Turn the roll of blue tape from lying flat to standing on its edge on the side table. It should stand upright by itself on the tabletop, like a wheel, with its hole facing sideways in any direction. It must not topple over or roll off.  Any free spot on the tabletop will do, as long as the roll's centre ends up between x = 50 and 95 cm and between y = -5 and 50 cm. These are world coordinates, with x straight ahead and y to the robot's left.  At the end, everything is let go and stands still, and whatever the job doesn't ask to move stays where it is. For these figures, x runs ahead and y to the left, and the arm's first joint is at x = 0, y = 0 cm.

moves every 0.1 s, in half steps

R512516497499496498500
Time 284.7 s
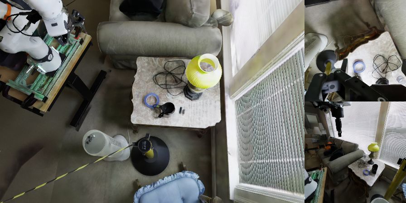C573 R416699391506599514557485581088e303644430

R526532494498490494500
R542554487498484490494
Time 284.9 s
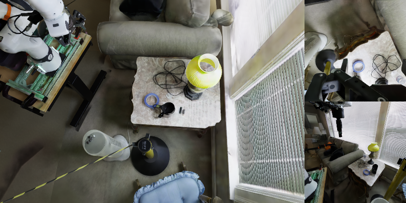C573 R417700391507599514556485581088e303644429

R551574483497480488494
R545570484498482490494
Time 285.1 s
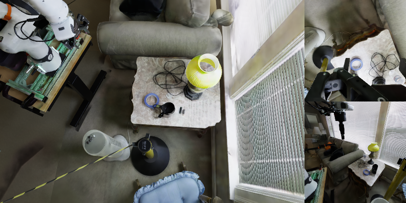C573 R422705390509599513551484584082e305643428

R545574484500482489495
R548576485499480487495
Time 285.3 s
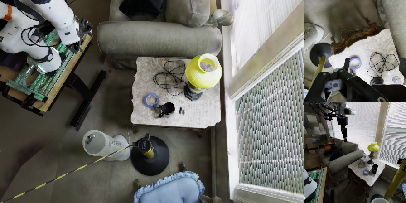C573 R425711388510599513547484587080e308642427

R551580483498480486500
R554586484500478485500
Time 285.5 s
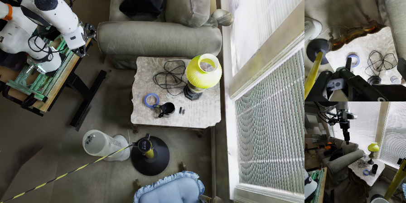C573 R429716387512598512543484589077e310641425

R552588485500478485500
R551588483500478485500
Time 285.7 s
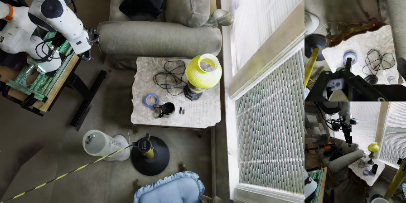C573 R432723386515598513537483591077e313640423

R536562487500486489500
R536562487500486489492
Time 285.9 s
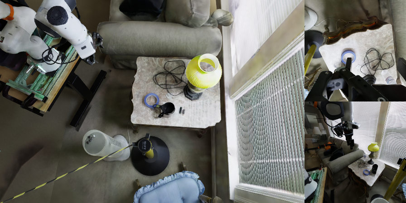C573 R435728385516598513534482593077e316639421

R540564488499484487492
R546576485498482486493
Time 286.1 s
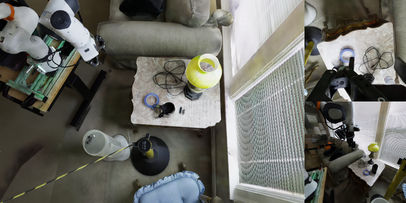C573 R438733384518597513530482594069e319638420

R534560488500486489500
R533566486500486489500
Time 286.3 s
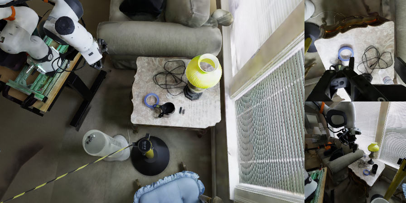C573 R441738383519597513526482595069e323637418

R537568485500484489500
R543578482499482487500
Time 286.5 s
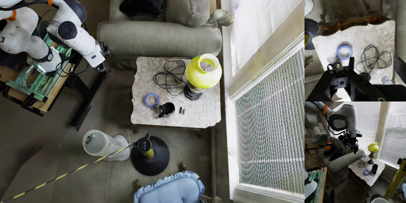C573 R443742382521597514522481596069e326637416

R531562487498488490500
R533566486498488490492
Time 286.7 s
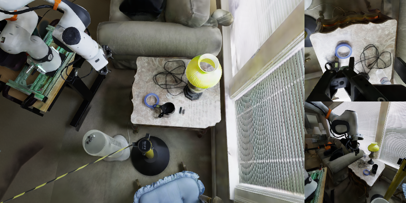C573 R445747381522596514519481596069e330637415

R537570485498486490492
R543578482499482487493
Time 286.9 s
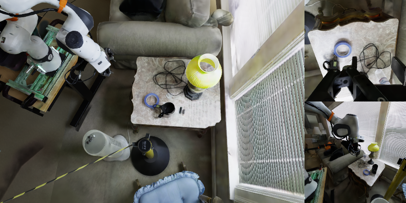C573 R448752380524596515515481597061e335637413

R533562484498486490500
R534566482498486490500
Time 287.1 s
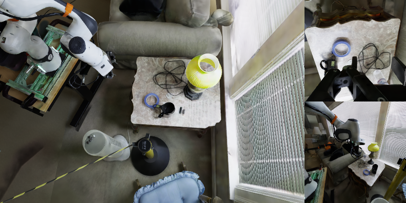C573 R450758379525595516511481598061e340637411

R540568481498486490500
R547576478497484488500
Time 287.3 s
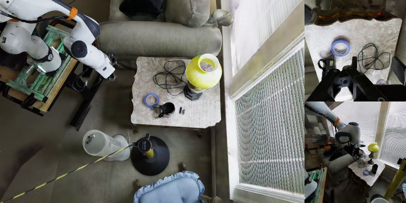C573 R452763379527595517507480598061e345638410

R552586474495482487494
R554592473495482487494
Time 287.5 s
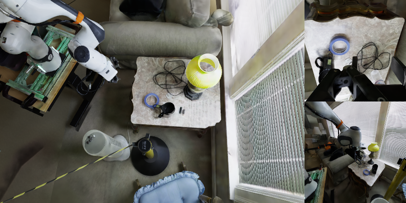C573 R454767378529594518504480598060e350639409

R556594473495480487495
R556594473495480489500
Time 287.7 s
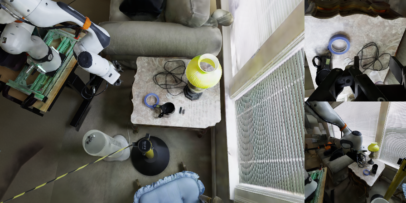C573 R456774377531593519499481598055e357641407

R558594474493480488500
R559594476493480488500
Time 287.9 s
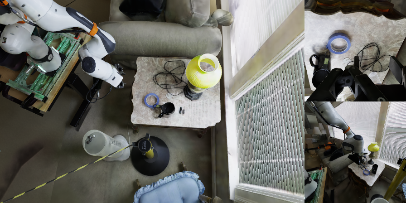C573 R459780375532593519494482598055e364643406

R545568479494486490500
R545568479496486491500
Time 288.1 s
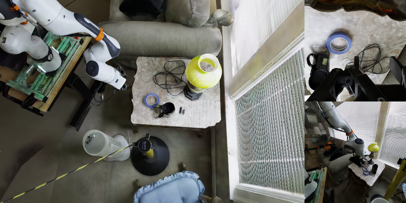C573 R463788374533592520488483598055e372648404

R547570478495486489500
R551578477497482486500
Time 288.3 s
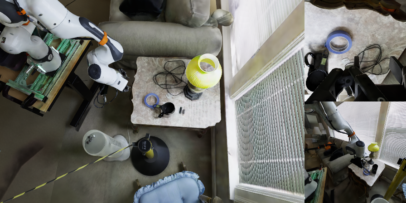C573 R465793374534592521484484597055e377651402

R554590478496482484500
R554596478496480484500
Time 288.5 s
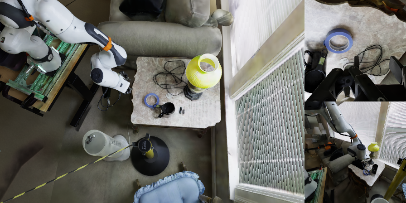C573 R468799373536591522479484596055e381655399

R555598477494480485500
R544572482495486489500
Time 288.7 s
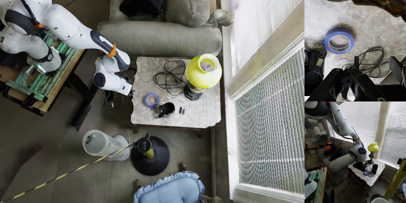C573 R471806372537590524474486595055e386659396

R547570483495486487500
R549572486494484485500
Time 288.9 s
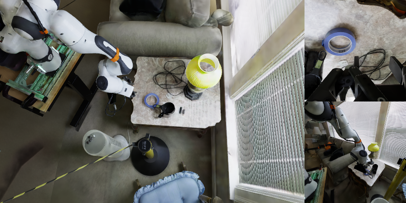C573 R473811372538589525470487594055e390664393

R553580487495482483500
R554590489495480483500
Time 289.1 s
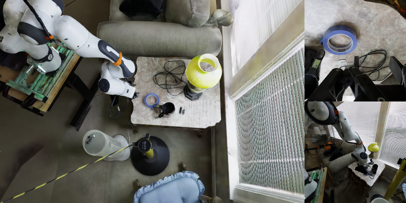C573 R476816372540588526464489593055e393668391

R556596488495478483500
R556594488495478483500
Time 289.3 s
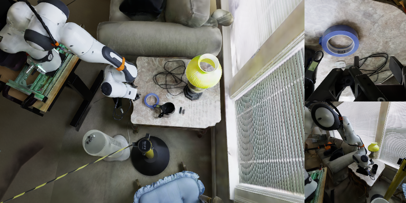C573 R478821372541587528460490591055e395673388

R547572489497484486500
R545560494497486486500
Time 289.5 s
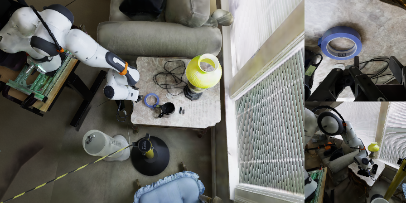C573 R481829371542586529454492589055e399680385

R540548498497486486500
R539542501497486486500
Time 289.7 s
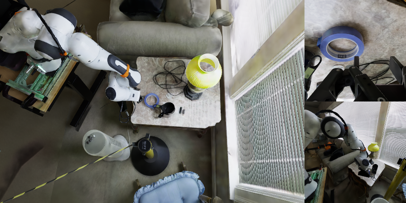C573 R483832372543585530451494587055e400684384

R535536501498488486500
R530532499499490487500
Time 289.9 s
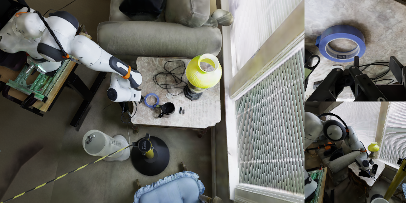C573 R485835372543585531448496585055e401687383

R523522497500494489500
R521516498501494491500
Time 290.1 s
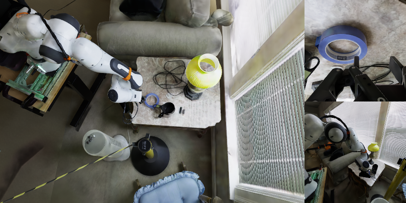C573 R486837372544584531446497584055e402689383

R520512501501494491500
R519512505501494491500
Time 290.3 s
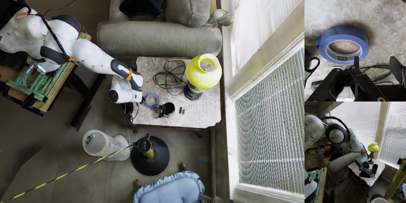C573 R486838372544584531445498583055e402690382

R519512505501494491500
R518514506501494491500
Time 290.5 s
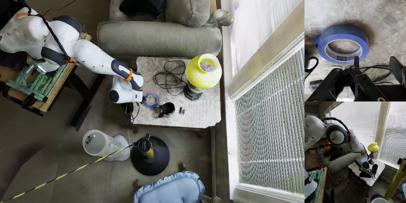C573 R487839373545584532444499583055e403691382

R516510502501494493500
R513506501501496493500
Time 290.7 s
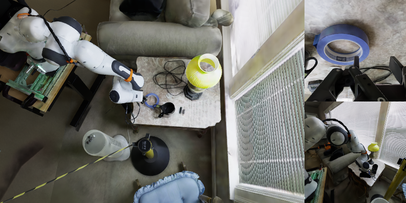C573 R488840373545584532443499582055e403692382

R511502500502498495500
R509498501502498495500
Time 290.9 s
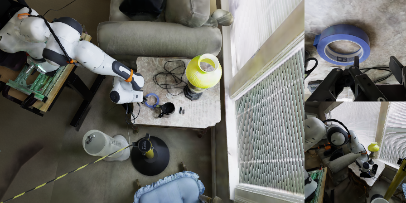C573 R488841373545583532442500582055e403693382

R507498501502498495500
R507496501
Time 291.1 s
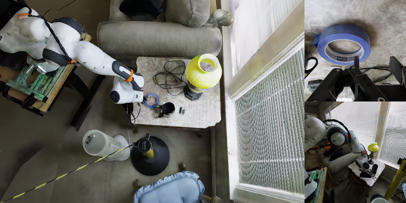C573 R488841373545583532442500582055e403693382

R504498500
hold
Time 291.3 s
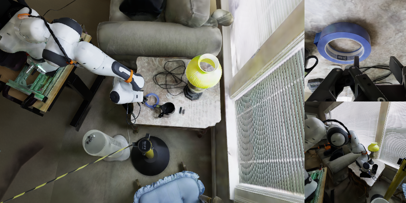C573 R489841373546583533442500581055e403693381

hold
hold
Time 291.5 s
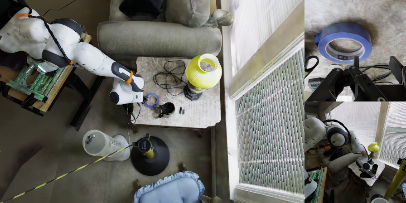C573 R489841373547582533442500581055e403693380

hold
hold
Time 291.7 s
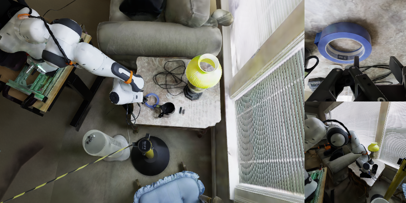C573 R489841373547582533442500581055e403694380

hold
hold
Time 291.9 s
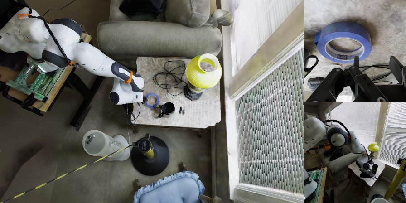C573 R489841373547582533442500581055e403694380

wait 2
R506512500
R513526501
R519538503
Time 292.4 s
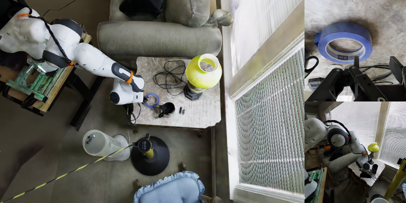C573 R489841373547582533442500581055e403694380

R522546506
R524550510
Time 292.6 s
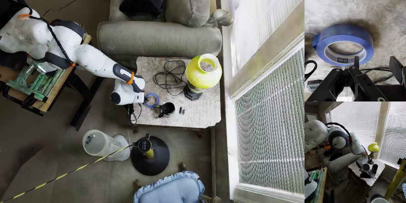C573 R491844373547582534442500581055e404697380

R526550511
R525544509
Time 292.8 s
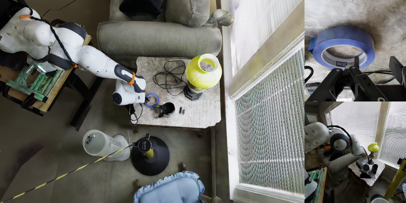C573 R492848375547581534441500581055e405701381

R523538508
R519528503
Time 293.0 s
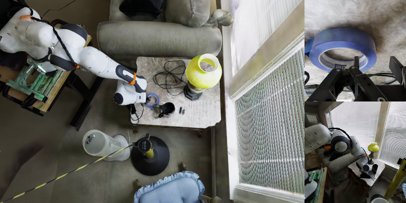C573 R494850376547581534441500581055e406704381

R513522501
R509514496
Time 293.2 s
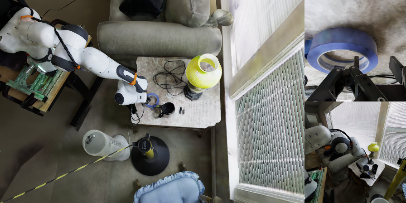C573 R494851376547581535441500581055e406705381

R505510496
R502506495
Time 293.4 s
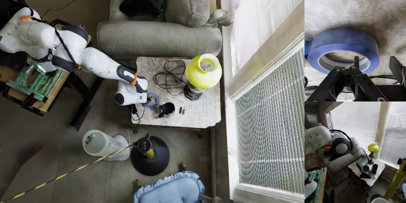C573 R495852376548581534441500581055e407706381

R500504496
R500504496498504505460
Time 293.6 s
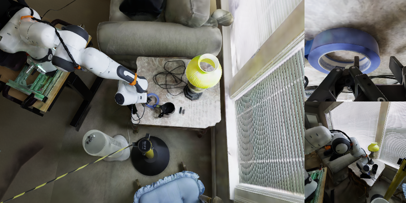C573 R495852376548581534441500581054e407706381

R498504496498504505460
R498506496497502503460
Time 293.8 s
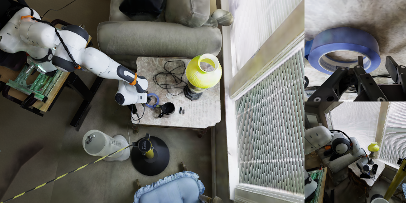C573 R495852376548581534442500582038e407706382

R497506497497500503460
R497506497497500503467
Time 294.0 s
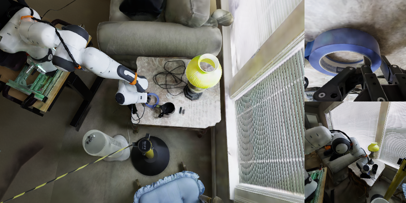C573 R495852376547581534442500582022e407706382

R498504496499500503476
R497502497498500501481
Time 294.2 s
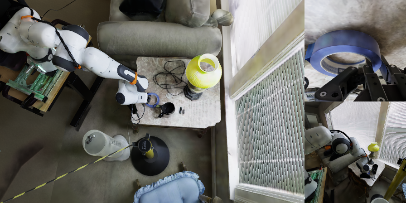C573 R495852376547582533442500582019e407706382

R497502497498500501481
R497502499500500500481
R497502499
R497502499
R497502499
R497502499
R493494505498498501490
R488486513
R482480520486492508490
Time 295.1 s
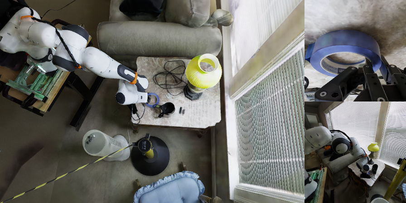C573 R495852376547582533442500582019e407706383

R475472528477488512490
R468468533466482518490
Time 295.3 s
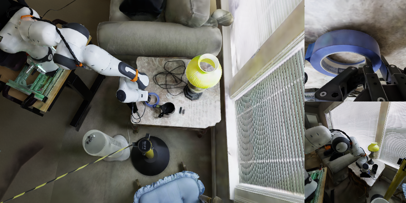C573 R495852376544585528440504580019e408705385

R461464538462478522490
R461460536461476525490
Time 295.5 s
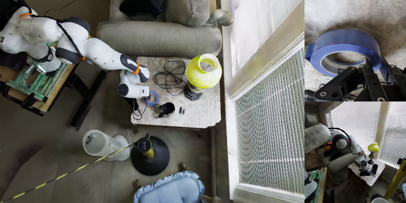C573 R494851378538590521435509576019e410703392

R460458534459476526490
R459456528458478524490
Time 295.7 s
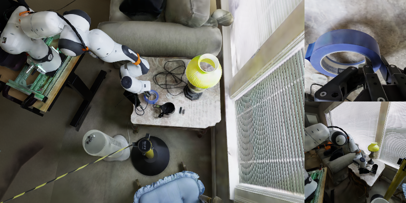C573 R492850380531594513430513570019e412701401

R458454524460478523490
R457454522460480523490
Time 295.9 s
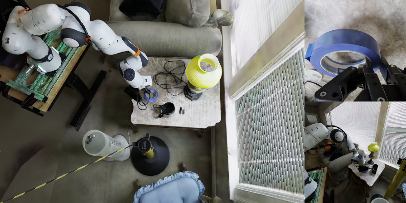C573 R491848382525597504425517563019e412699411

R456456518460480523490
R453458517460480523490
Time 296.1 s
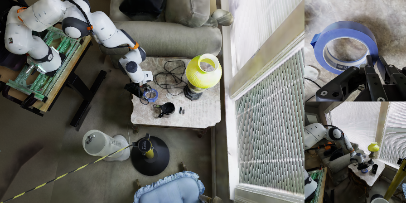C573 R490846383521598493420521557011e412698421

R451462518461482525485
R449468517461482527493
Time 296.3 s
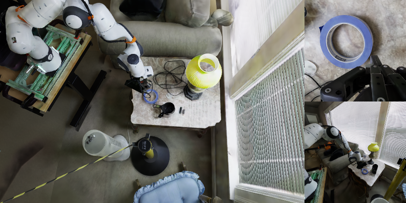C573 R488842385517597483416523549000e410698432

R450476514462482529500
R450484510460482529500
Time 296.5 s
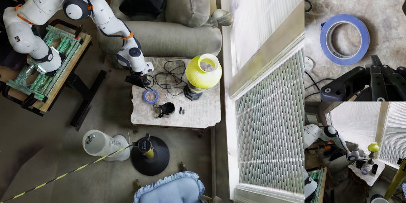C573 R487840386514596476413523543000e409698440

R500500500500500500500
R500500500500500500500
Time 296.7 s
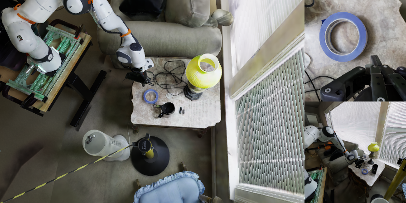C573 R486840389512594469410523537000e406700447

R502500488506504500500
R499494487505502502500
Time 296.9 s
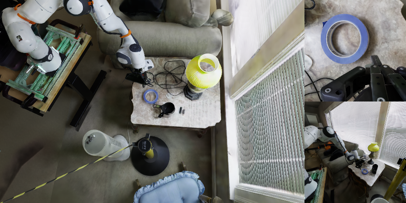C573 R487840387513594469411525539000e407700446

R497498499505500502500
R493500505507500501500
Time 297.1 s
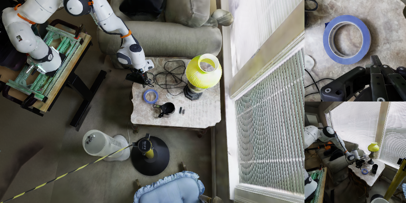C573 R487839386513594469411525539000e407700446

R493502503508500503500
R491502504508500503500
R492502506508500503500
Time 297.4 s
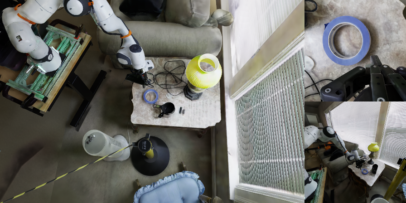C573 R487840386513594469411525539000e407700445

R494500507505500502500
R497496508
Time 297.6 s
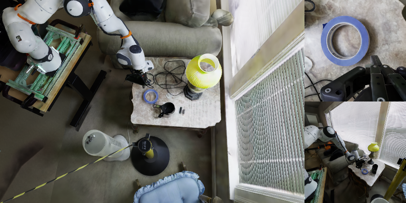C573 R487840386512595470411524539000e407700444

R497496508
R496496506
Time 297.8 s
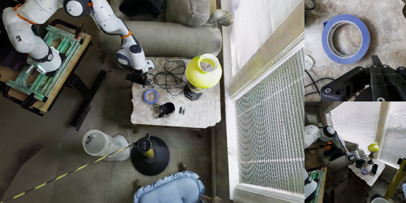C573 R487840387513595471411524539000e407699444

R493500503
R491500499
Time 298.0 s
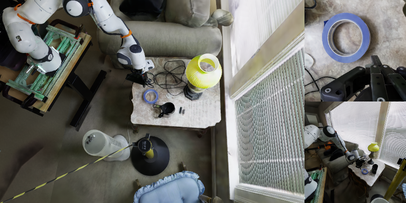C573 R487839387513595471411524539000e407699444

R490502498
R493502499
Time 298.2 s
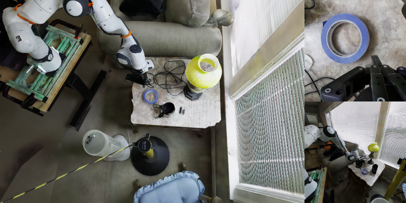C573 R487840387512595471411523539000e407699444

R496500500
hold
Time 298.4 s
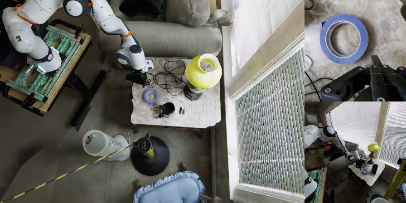C573 R486840387512595471411523539000e407699444

hold
hold
R500496494508502499514
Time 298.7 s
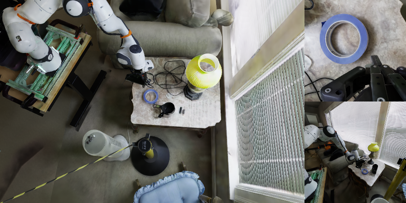C573 R486840387512595471411523539001e407699443

R499492487514502497506
R499490477526502494514
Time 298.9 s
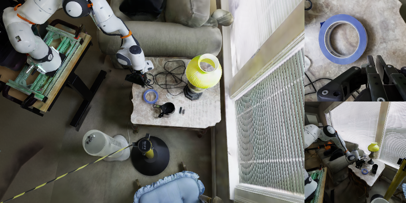C573 R486840387511596474411521540009e408697440

R500484470535504490505
R503484460544506486522
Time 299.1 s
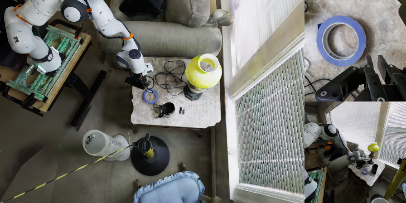C573 R485840385512598483411518543017e409694432

R505482455547506483513
R503488455549506482524
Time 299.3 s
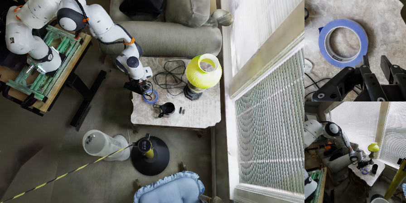C573 R486838381515599495412515546028e409690419

R502498458549508482515
R497510467550508484525
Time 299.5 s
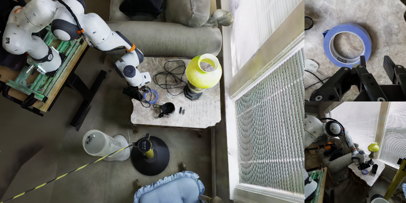C573 R485837377519598507414514548040e408687406

R499520477549508486519
R504522488539506490511
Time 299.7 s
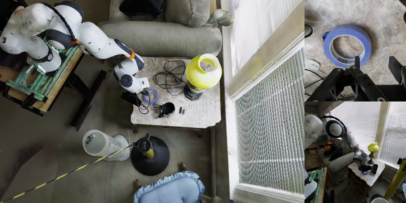C573 R484836375522596518414510550054e406686396

R506528493535506490500
R508534499535506490500
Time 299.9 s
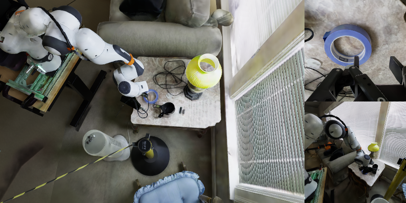C573 R484836374524594525415508551055e404686391

R509540501534508493500
R509546496536508492500
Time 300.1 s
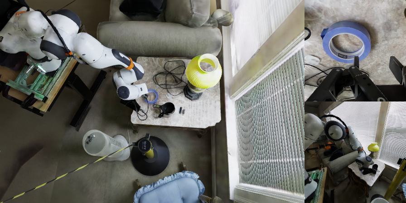C573 R484836375526590534415505552055e403688386

R510550494537510491500
R511550495536510492500
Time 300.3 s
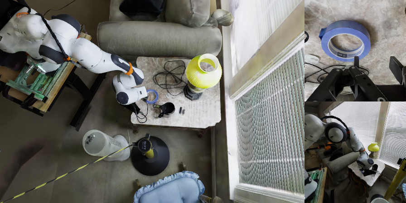C573 R485837374528587541415502553055e402690381

R512550497532510493500
R511546500522508495500
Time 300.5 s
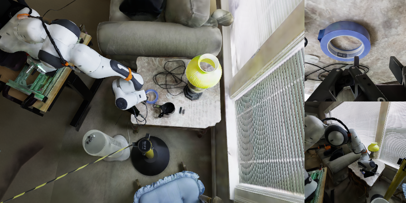C573 R485837374530583547416499554055e401692378

R512542502512506497500
R510538504506506498500
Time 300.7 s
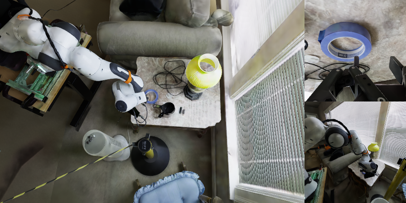C573 R485838374530582549416499554055e400694376

R509536507504506498500
R506536504504506500500
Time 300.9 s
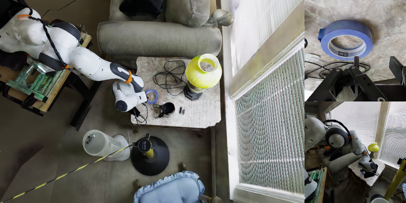C573 R486839375531581550416499554055e401695376

R502536499503506501500
R500528496
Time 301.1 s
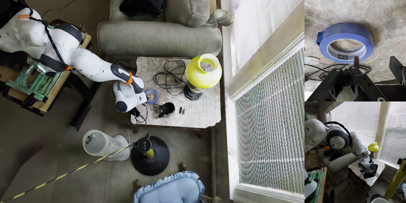C573 R486841375532580550417498556055e401697376

R500516496
R500504494
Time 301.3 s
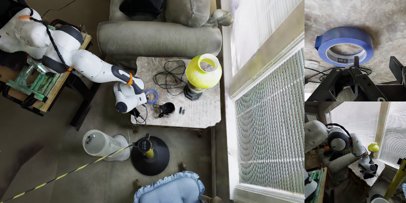C573 R486843375532580550417498556055e402698375

R500498494
R498494494
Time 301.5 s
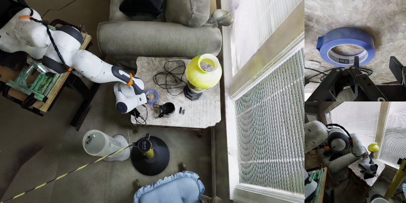C573 R486843374532580550417498556055e402699375

R497496497
R496496500
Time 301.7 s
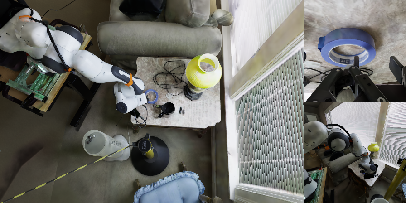C573 R486843374532580550417498556055e402699375

R494496502
R495496504
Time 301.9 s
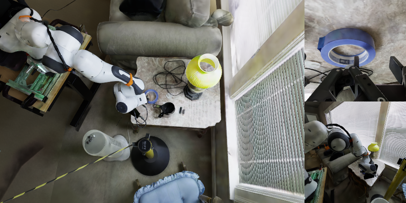C573 R486843374532581550417498556055e402699376

R496496502
R496494502
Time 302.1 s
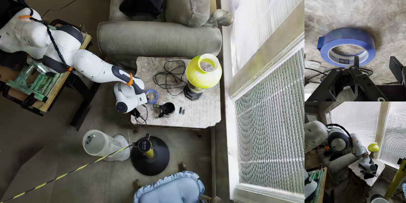C573 R487843374532581550417498556055e402699376

R496494500
R496496500
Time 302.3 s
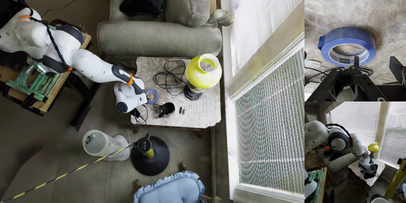C573 R487843374532581550417499556055e402698376

R494498502
R494498502
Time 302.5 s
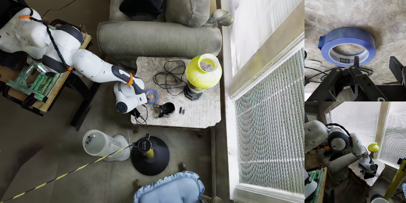C573 R486843374532581550417498556055e402698376

R494500502
hold
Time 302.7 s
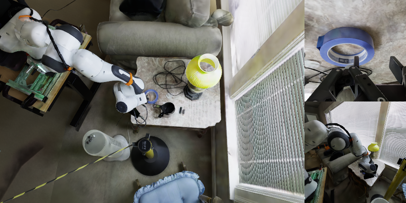C573 R486843374532581550417498556055e402698376

hold
hold
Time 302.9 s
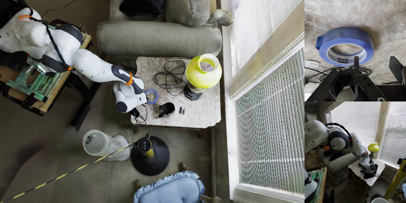C573 R486843375532581550417498556055e402698376

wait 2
R507510506
R510520513496502500500
R515530520
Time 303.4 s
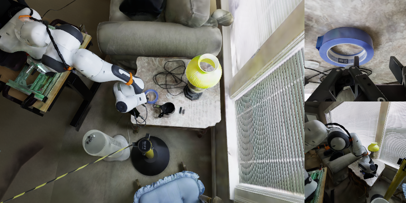C573 R486843375532581549417498556055e402698376

R519540525
R517536521
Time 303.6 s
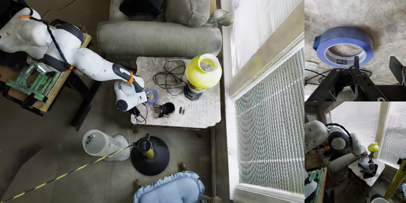C573 R486844377531582548417499556055e403698377

R520538518
R522536512
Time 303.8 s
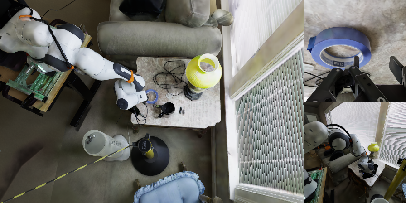C573 R486846378531582548417498556055e403699378

R527534508498502496500
R526532506
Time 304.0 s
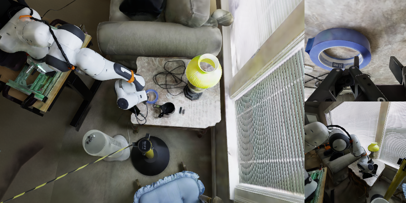C573 R486847379531582548417498556055e404700378

R529532507
R528532510
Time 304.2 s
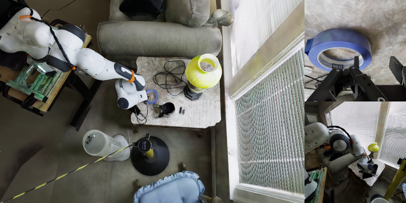C573 R486848379531582547417499556055e404701378

R527530508
R526530506
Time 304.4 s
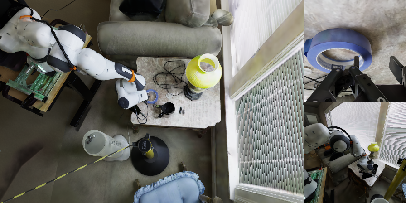C573 R487849380531583547417499556055e404702379

R526528506
R525524503
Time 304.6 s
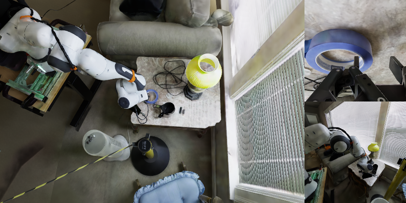C573 R487850380531583547417499556055e405703379

R525522503
R522520502
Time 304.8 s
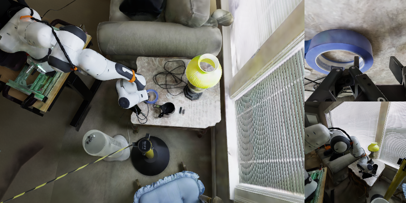C573 R487850381531583547417499556055e405703379

R522518502
R522518500501502497460
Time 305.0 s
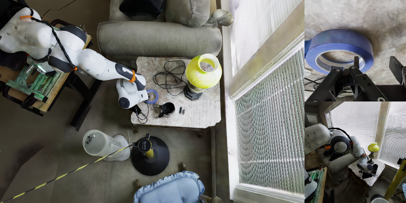C573 R488850381531582547417499556054e405704379

R522516500501502497460
R518516501501502497460
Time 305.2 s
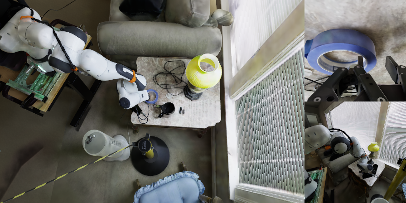C573 R489851381532582547417500556038e405705379

R511512500500502500460
R506508500500502500467
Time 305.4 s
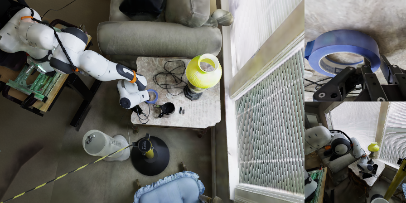C573 R490852381532582547418500557021e405706379

R502502499500502500476
R500500500500500500481
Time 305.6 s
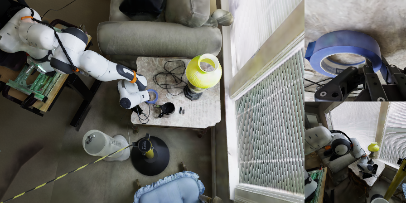C573 R490853381533582547418500557019e405707379

R497500499500500500481
R497500499500500500481
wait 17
R496490506
R494480511
R489460522
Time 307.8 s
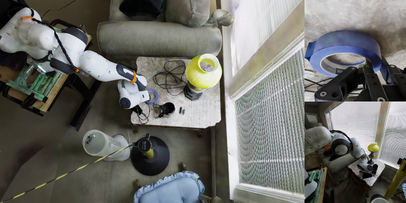C573 R490853381533582547418500557019e405706379

R485442532496498502490
R481426538485494506490
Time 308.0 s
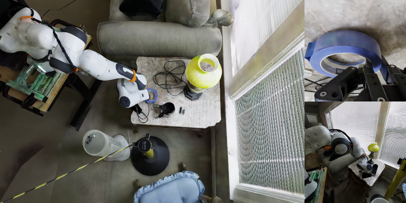C573 R489851382532583546418500557019e405704379

R480416541472490510490
R477418538462486513490
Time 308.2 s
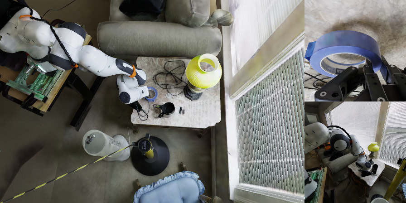C573 R489847384530586541417503555019e405699382

R474424537456486518490
R471434529454486519490
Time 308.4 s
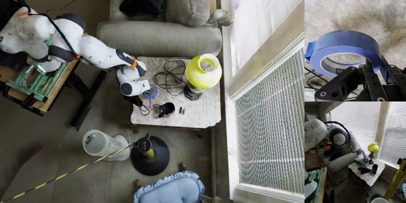C573 R488843387525591533414506551019e407694390

R472442520451488518490
R472448511453490517490
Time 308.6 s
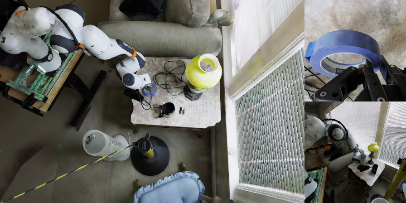C573 R486841389520595522412508547019e408690399

R473452507453490517490
R476454504453490517490
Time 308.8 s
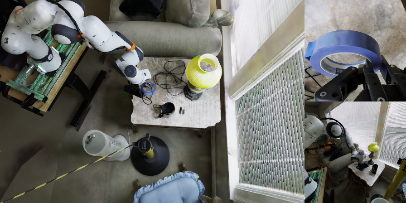C573 R485840389516598514410509543019e408688406

R480456504452490515490
R484458504453492513490
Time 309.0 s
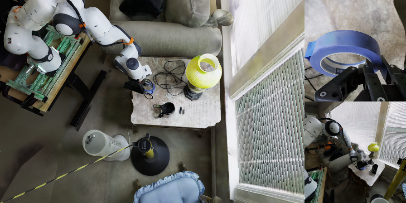C573 R482838389510599500408509538019e408687418

R486460503453492513490
R488462503453492513490
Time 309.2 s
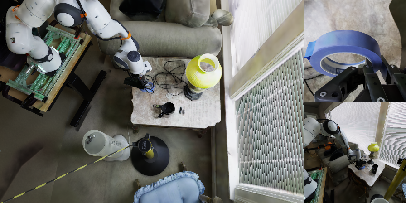C573 R481836390507599489406511533019e407687427

R491468499453490513490
R492474501453490513490
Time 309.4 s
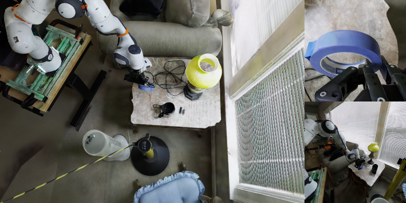C573 R480835390505597478405511529019e406688437

R494478500454492515490
R496480500451492514490
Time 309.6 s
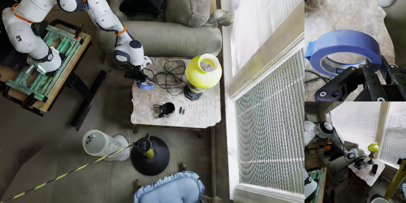C573 R478835390502594467403510524019e404691445

R499480498451492514490
R506480498451490512490
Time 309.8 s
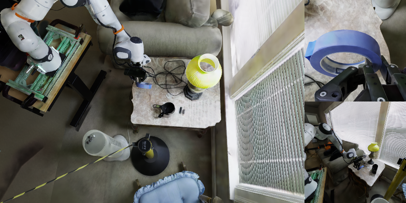C573 R476835390499590457402509520019e402695453

R513480499451490512490
R517482499451490512490
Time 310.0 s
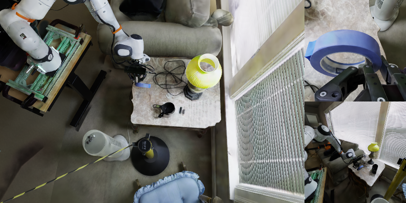C573 R474835389497585447401506515019e399700460

R520484501450490510490
R522490502450490510490
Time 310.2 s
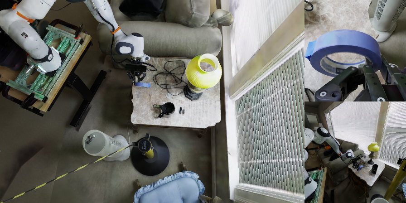C573 R473835389496578437401504511019e397706465

R523494503449490508490
R526498505453490506490
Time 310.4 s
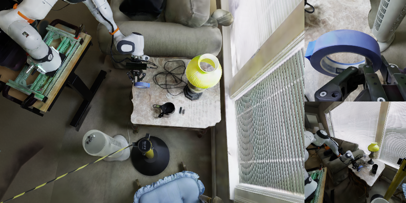C573 R472836388495572431400501509019e395711468

R528498506460492503490
R529494507468494500490
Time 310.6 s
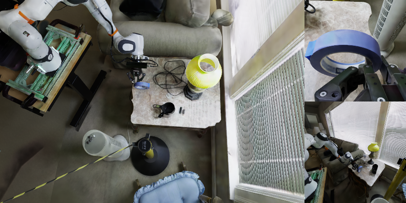C573 R472838388495565424400499505019e393718471

R532492510478498498490
R531488513485500495490
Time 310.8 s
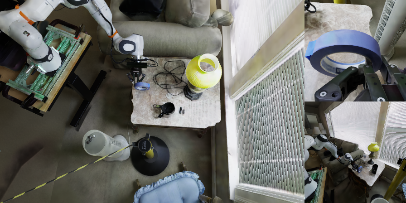C573 R472840387496561421400498503019e392723472

R530488516490502496490
R529482518493502494490e508496492
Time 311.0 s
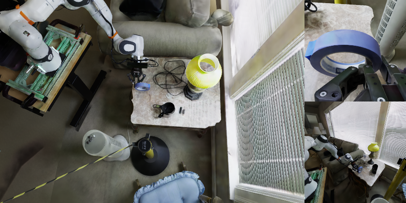C573 R472841387497559419400498502019e392725472

R527480519493502494490e508490492
R525478520498504494490
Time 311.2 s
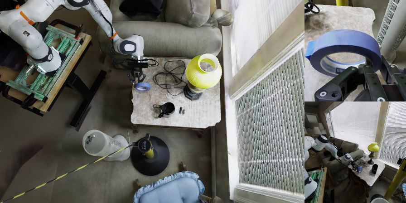C573 R473841386498557418400498501019e392725471

R523480523500506494490
R519480525500506496490
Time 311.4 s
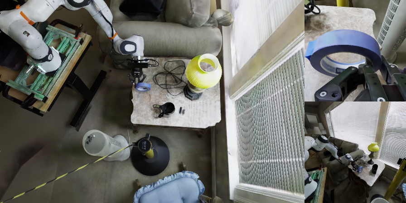C573 R474841386498557418400498501019e393725471

R518480527500506496490
R514482524501506497490
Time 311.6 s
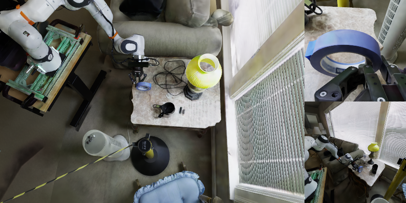C573 R475840387498556417400499502019e393725471

R509484518
R503490507
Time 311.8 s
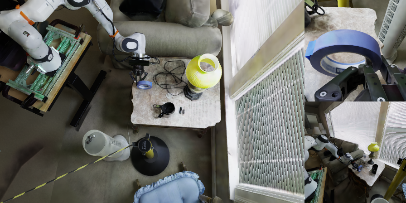C573 R476839389497557418400500504019e393724471

R498496501
R497502497
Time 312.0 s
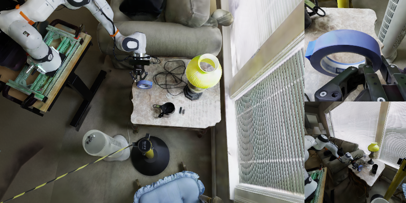C573 R476838389496557418400500504019e393723470

R495504498
R494506500
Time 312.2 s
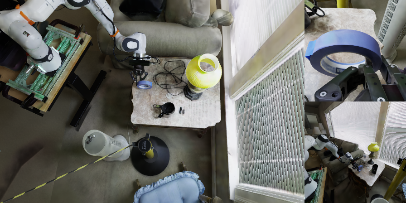C573 R476838389496557418400500505019e394723470

R496504502
hold
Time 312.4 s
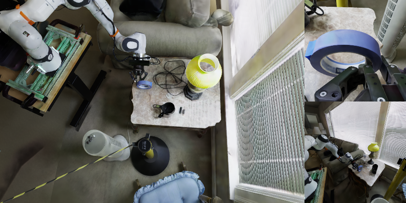C573 R476839389496557418400500505019e394723470

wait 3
R499510498
R499520498
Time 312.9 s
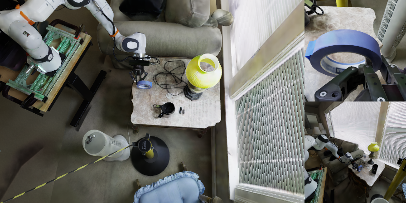C573 R476839389496557418400499505019e394723470

R501526497
R503528497
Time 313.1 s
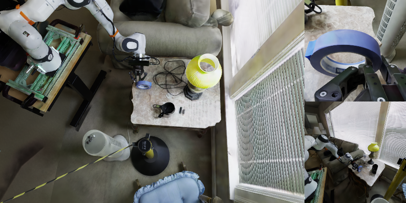C573 R475840389496557418400499505019e394724470

R507522497e510512487
R510518498e510508487
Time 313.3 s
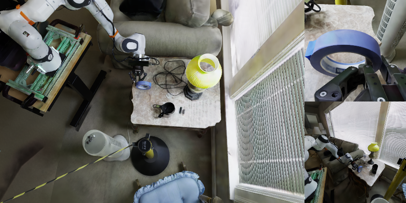C573 R474841389496557418400499504019e394724470

R512512497
R510510498
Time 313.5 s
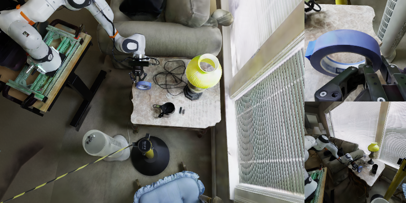C573 R475842389496556418400499504019e394724469

R510508498501500497536
R509508501501500497537
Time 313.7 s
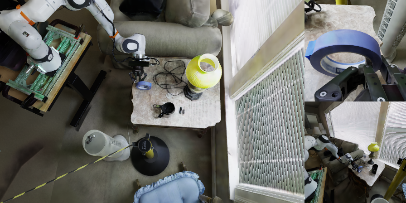C573 R475842389496557418400500505023e394724469

R506506500501500497537
R504506500502498499528
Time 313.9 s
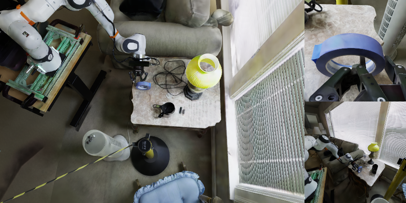C573 R476842389496557418400500505041e395725469

R502506499502498499519
R502506499500498500510
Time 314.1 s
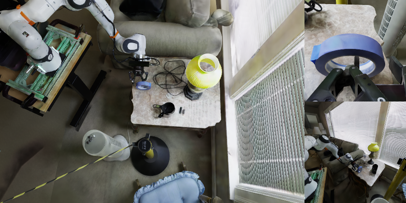C573 R475842389496557418400500505055e395725469

R502506499
R502504499
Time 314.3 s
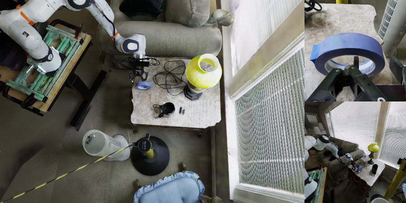C573 R475843389496557418400500505056e395725469

hold
hold
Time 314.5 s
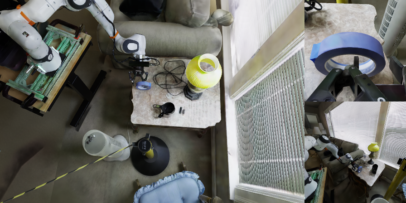C573 R476843389497557418400500504056e395725469

hold
hold
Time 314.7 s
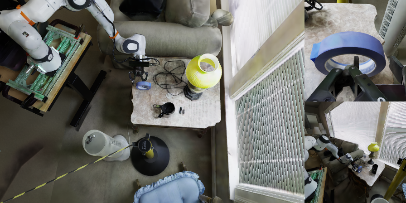C573 R476843389497557418400500504056e395725469

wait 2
R502486514
R501474530
R502450553
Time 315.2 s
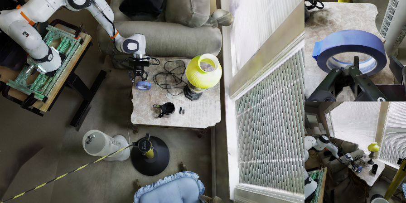C573 R477843391498557418400500503056e394725469

R499428570
R493396578e472412531
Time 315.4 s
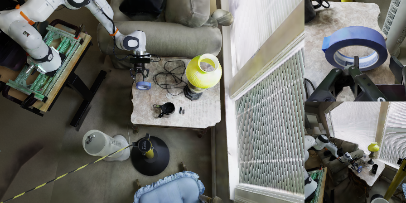C573 R479839396500557418400501501056e393722471

R486374577499506503500e467392531
R479372559500508504500
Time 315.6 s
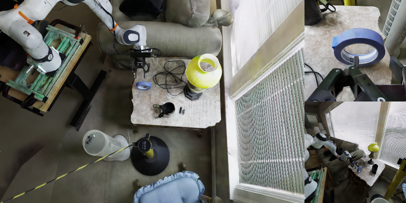C573 R480832402501557418400502501056e391717473

R473378539502508504500
R468414517502508504500
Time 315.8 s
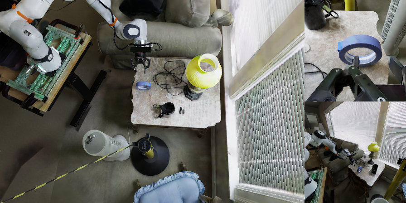C573 R481824405500557418400503502056e390711474

R466448506500506506500
R464472497499504507500
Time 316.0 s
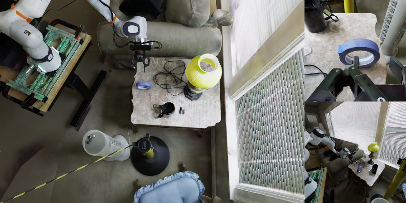C573 R480821406500558418400504503056e389708474

R468484496499504507500
R471486499499502507500
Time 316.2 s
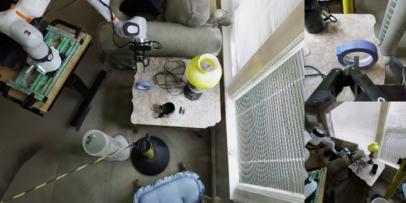C573 R479821405499557418400503503056e389708475

R477486501499502507500
R480484504500502506500
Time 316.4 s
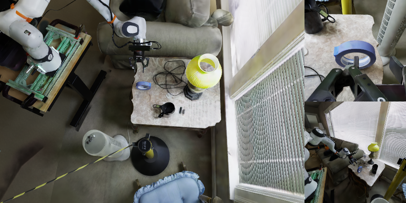C573 R478820405498557418400502503056e388707475

R486486503
R493488503
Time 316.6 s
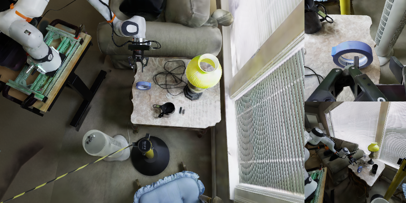C573 R477819406497557418400500504056e388706475

R497494499
hold
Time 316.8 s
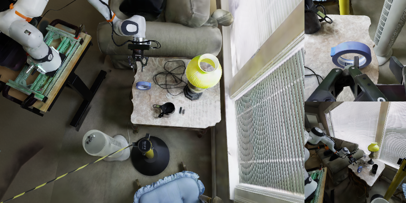C573 R476818406497557418400500504056e387705475

hold
R504504498
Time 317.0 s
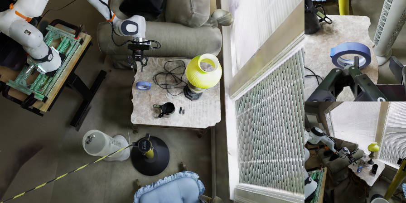C573 R476818406497557418400500504055e387705475

R504504500
R504504500
R504504500
R504504500
R504504500
R504504500
R504504500
R504504500
R504504500
R504504500
R504504500
R502504499
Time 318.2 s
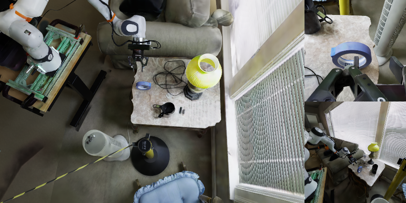C573 R476819406497557418400500504056e387705475

hold
hold
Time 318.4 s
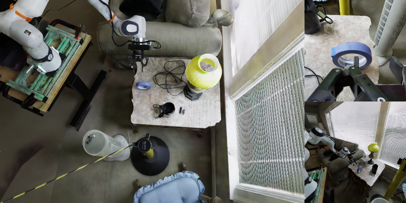C573 R477819405497557418400500504055e388706475

hold
hold
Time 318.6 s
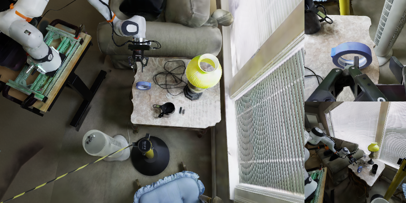C573 R477819405497557418400500504055e388706475

done
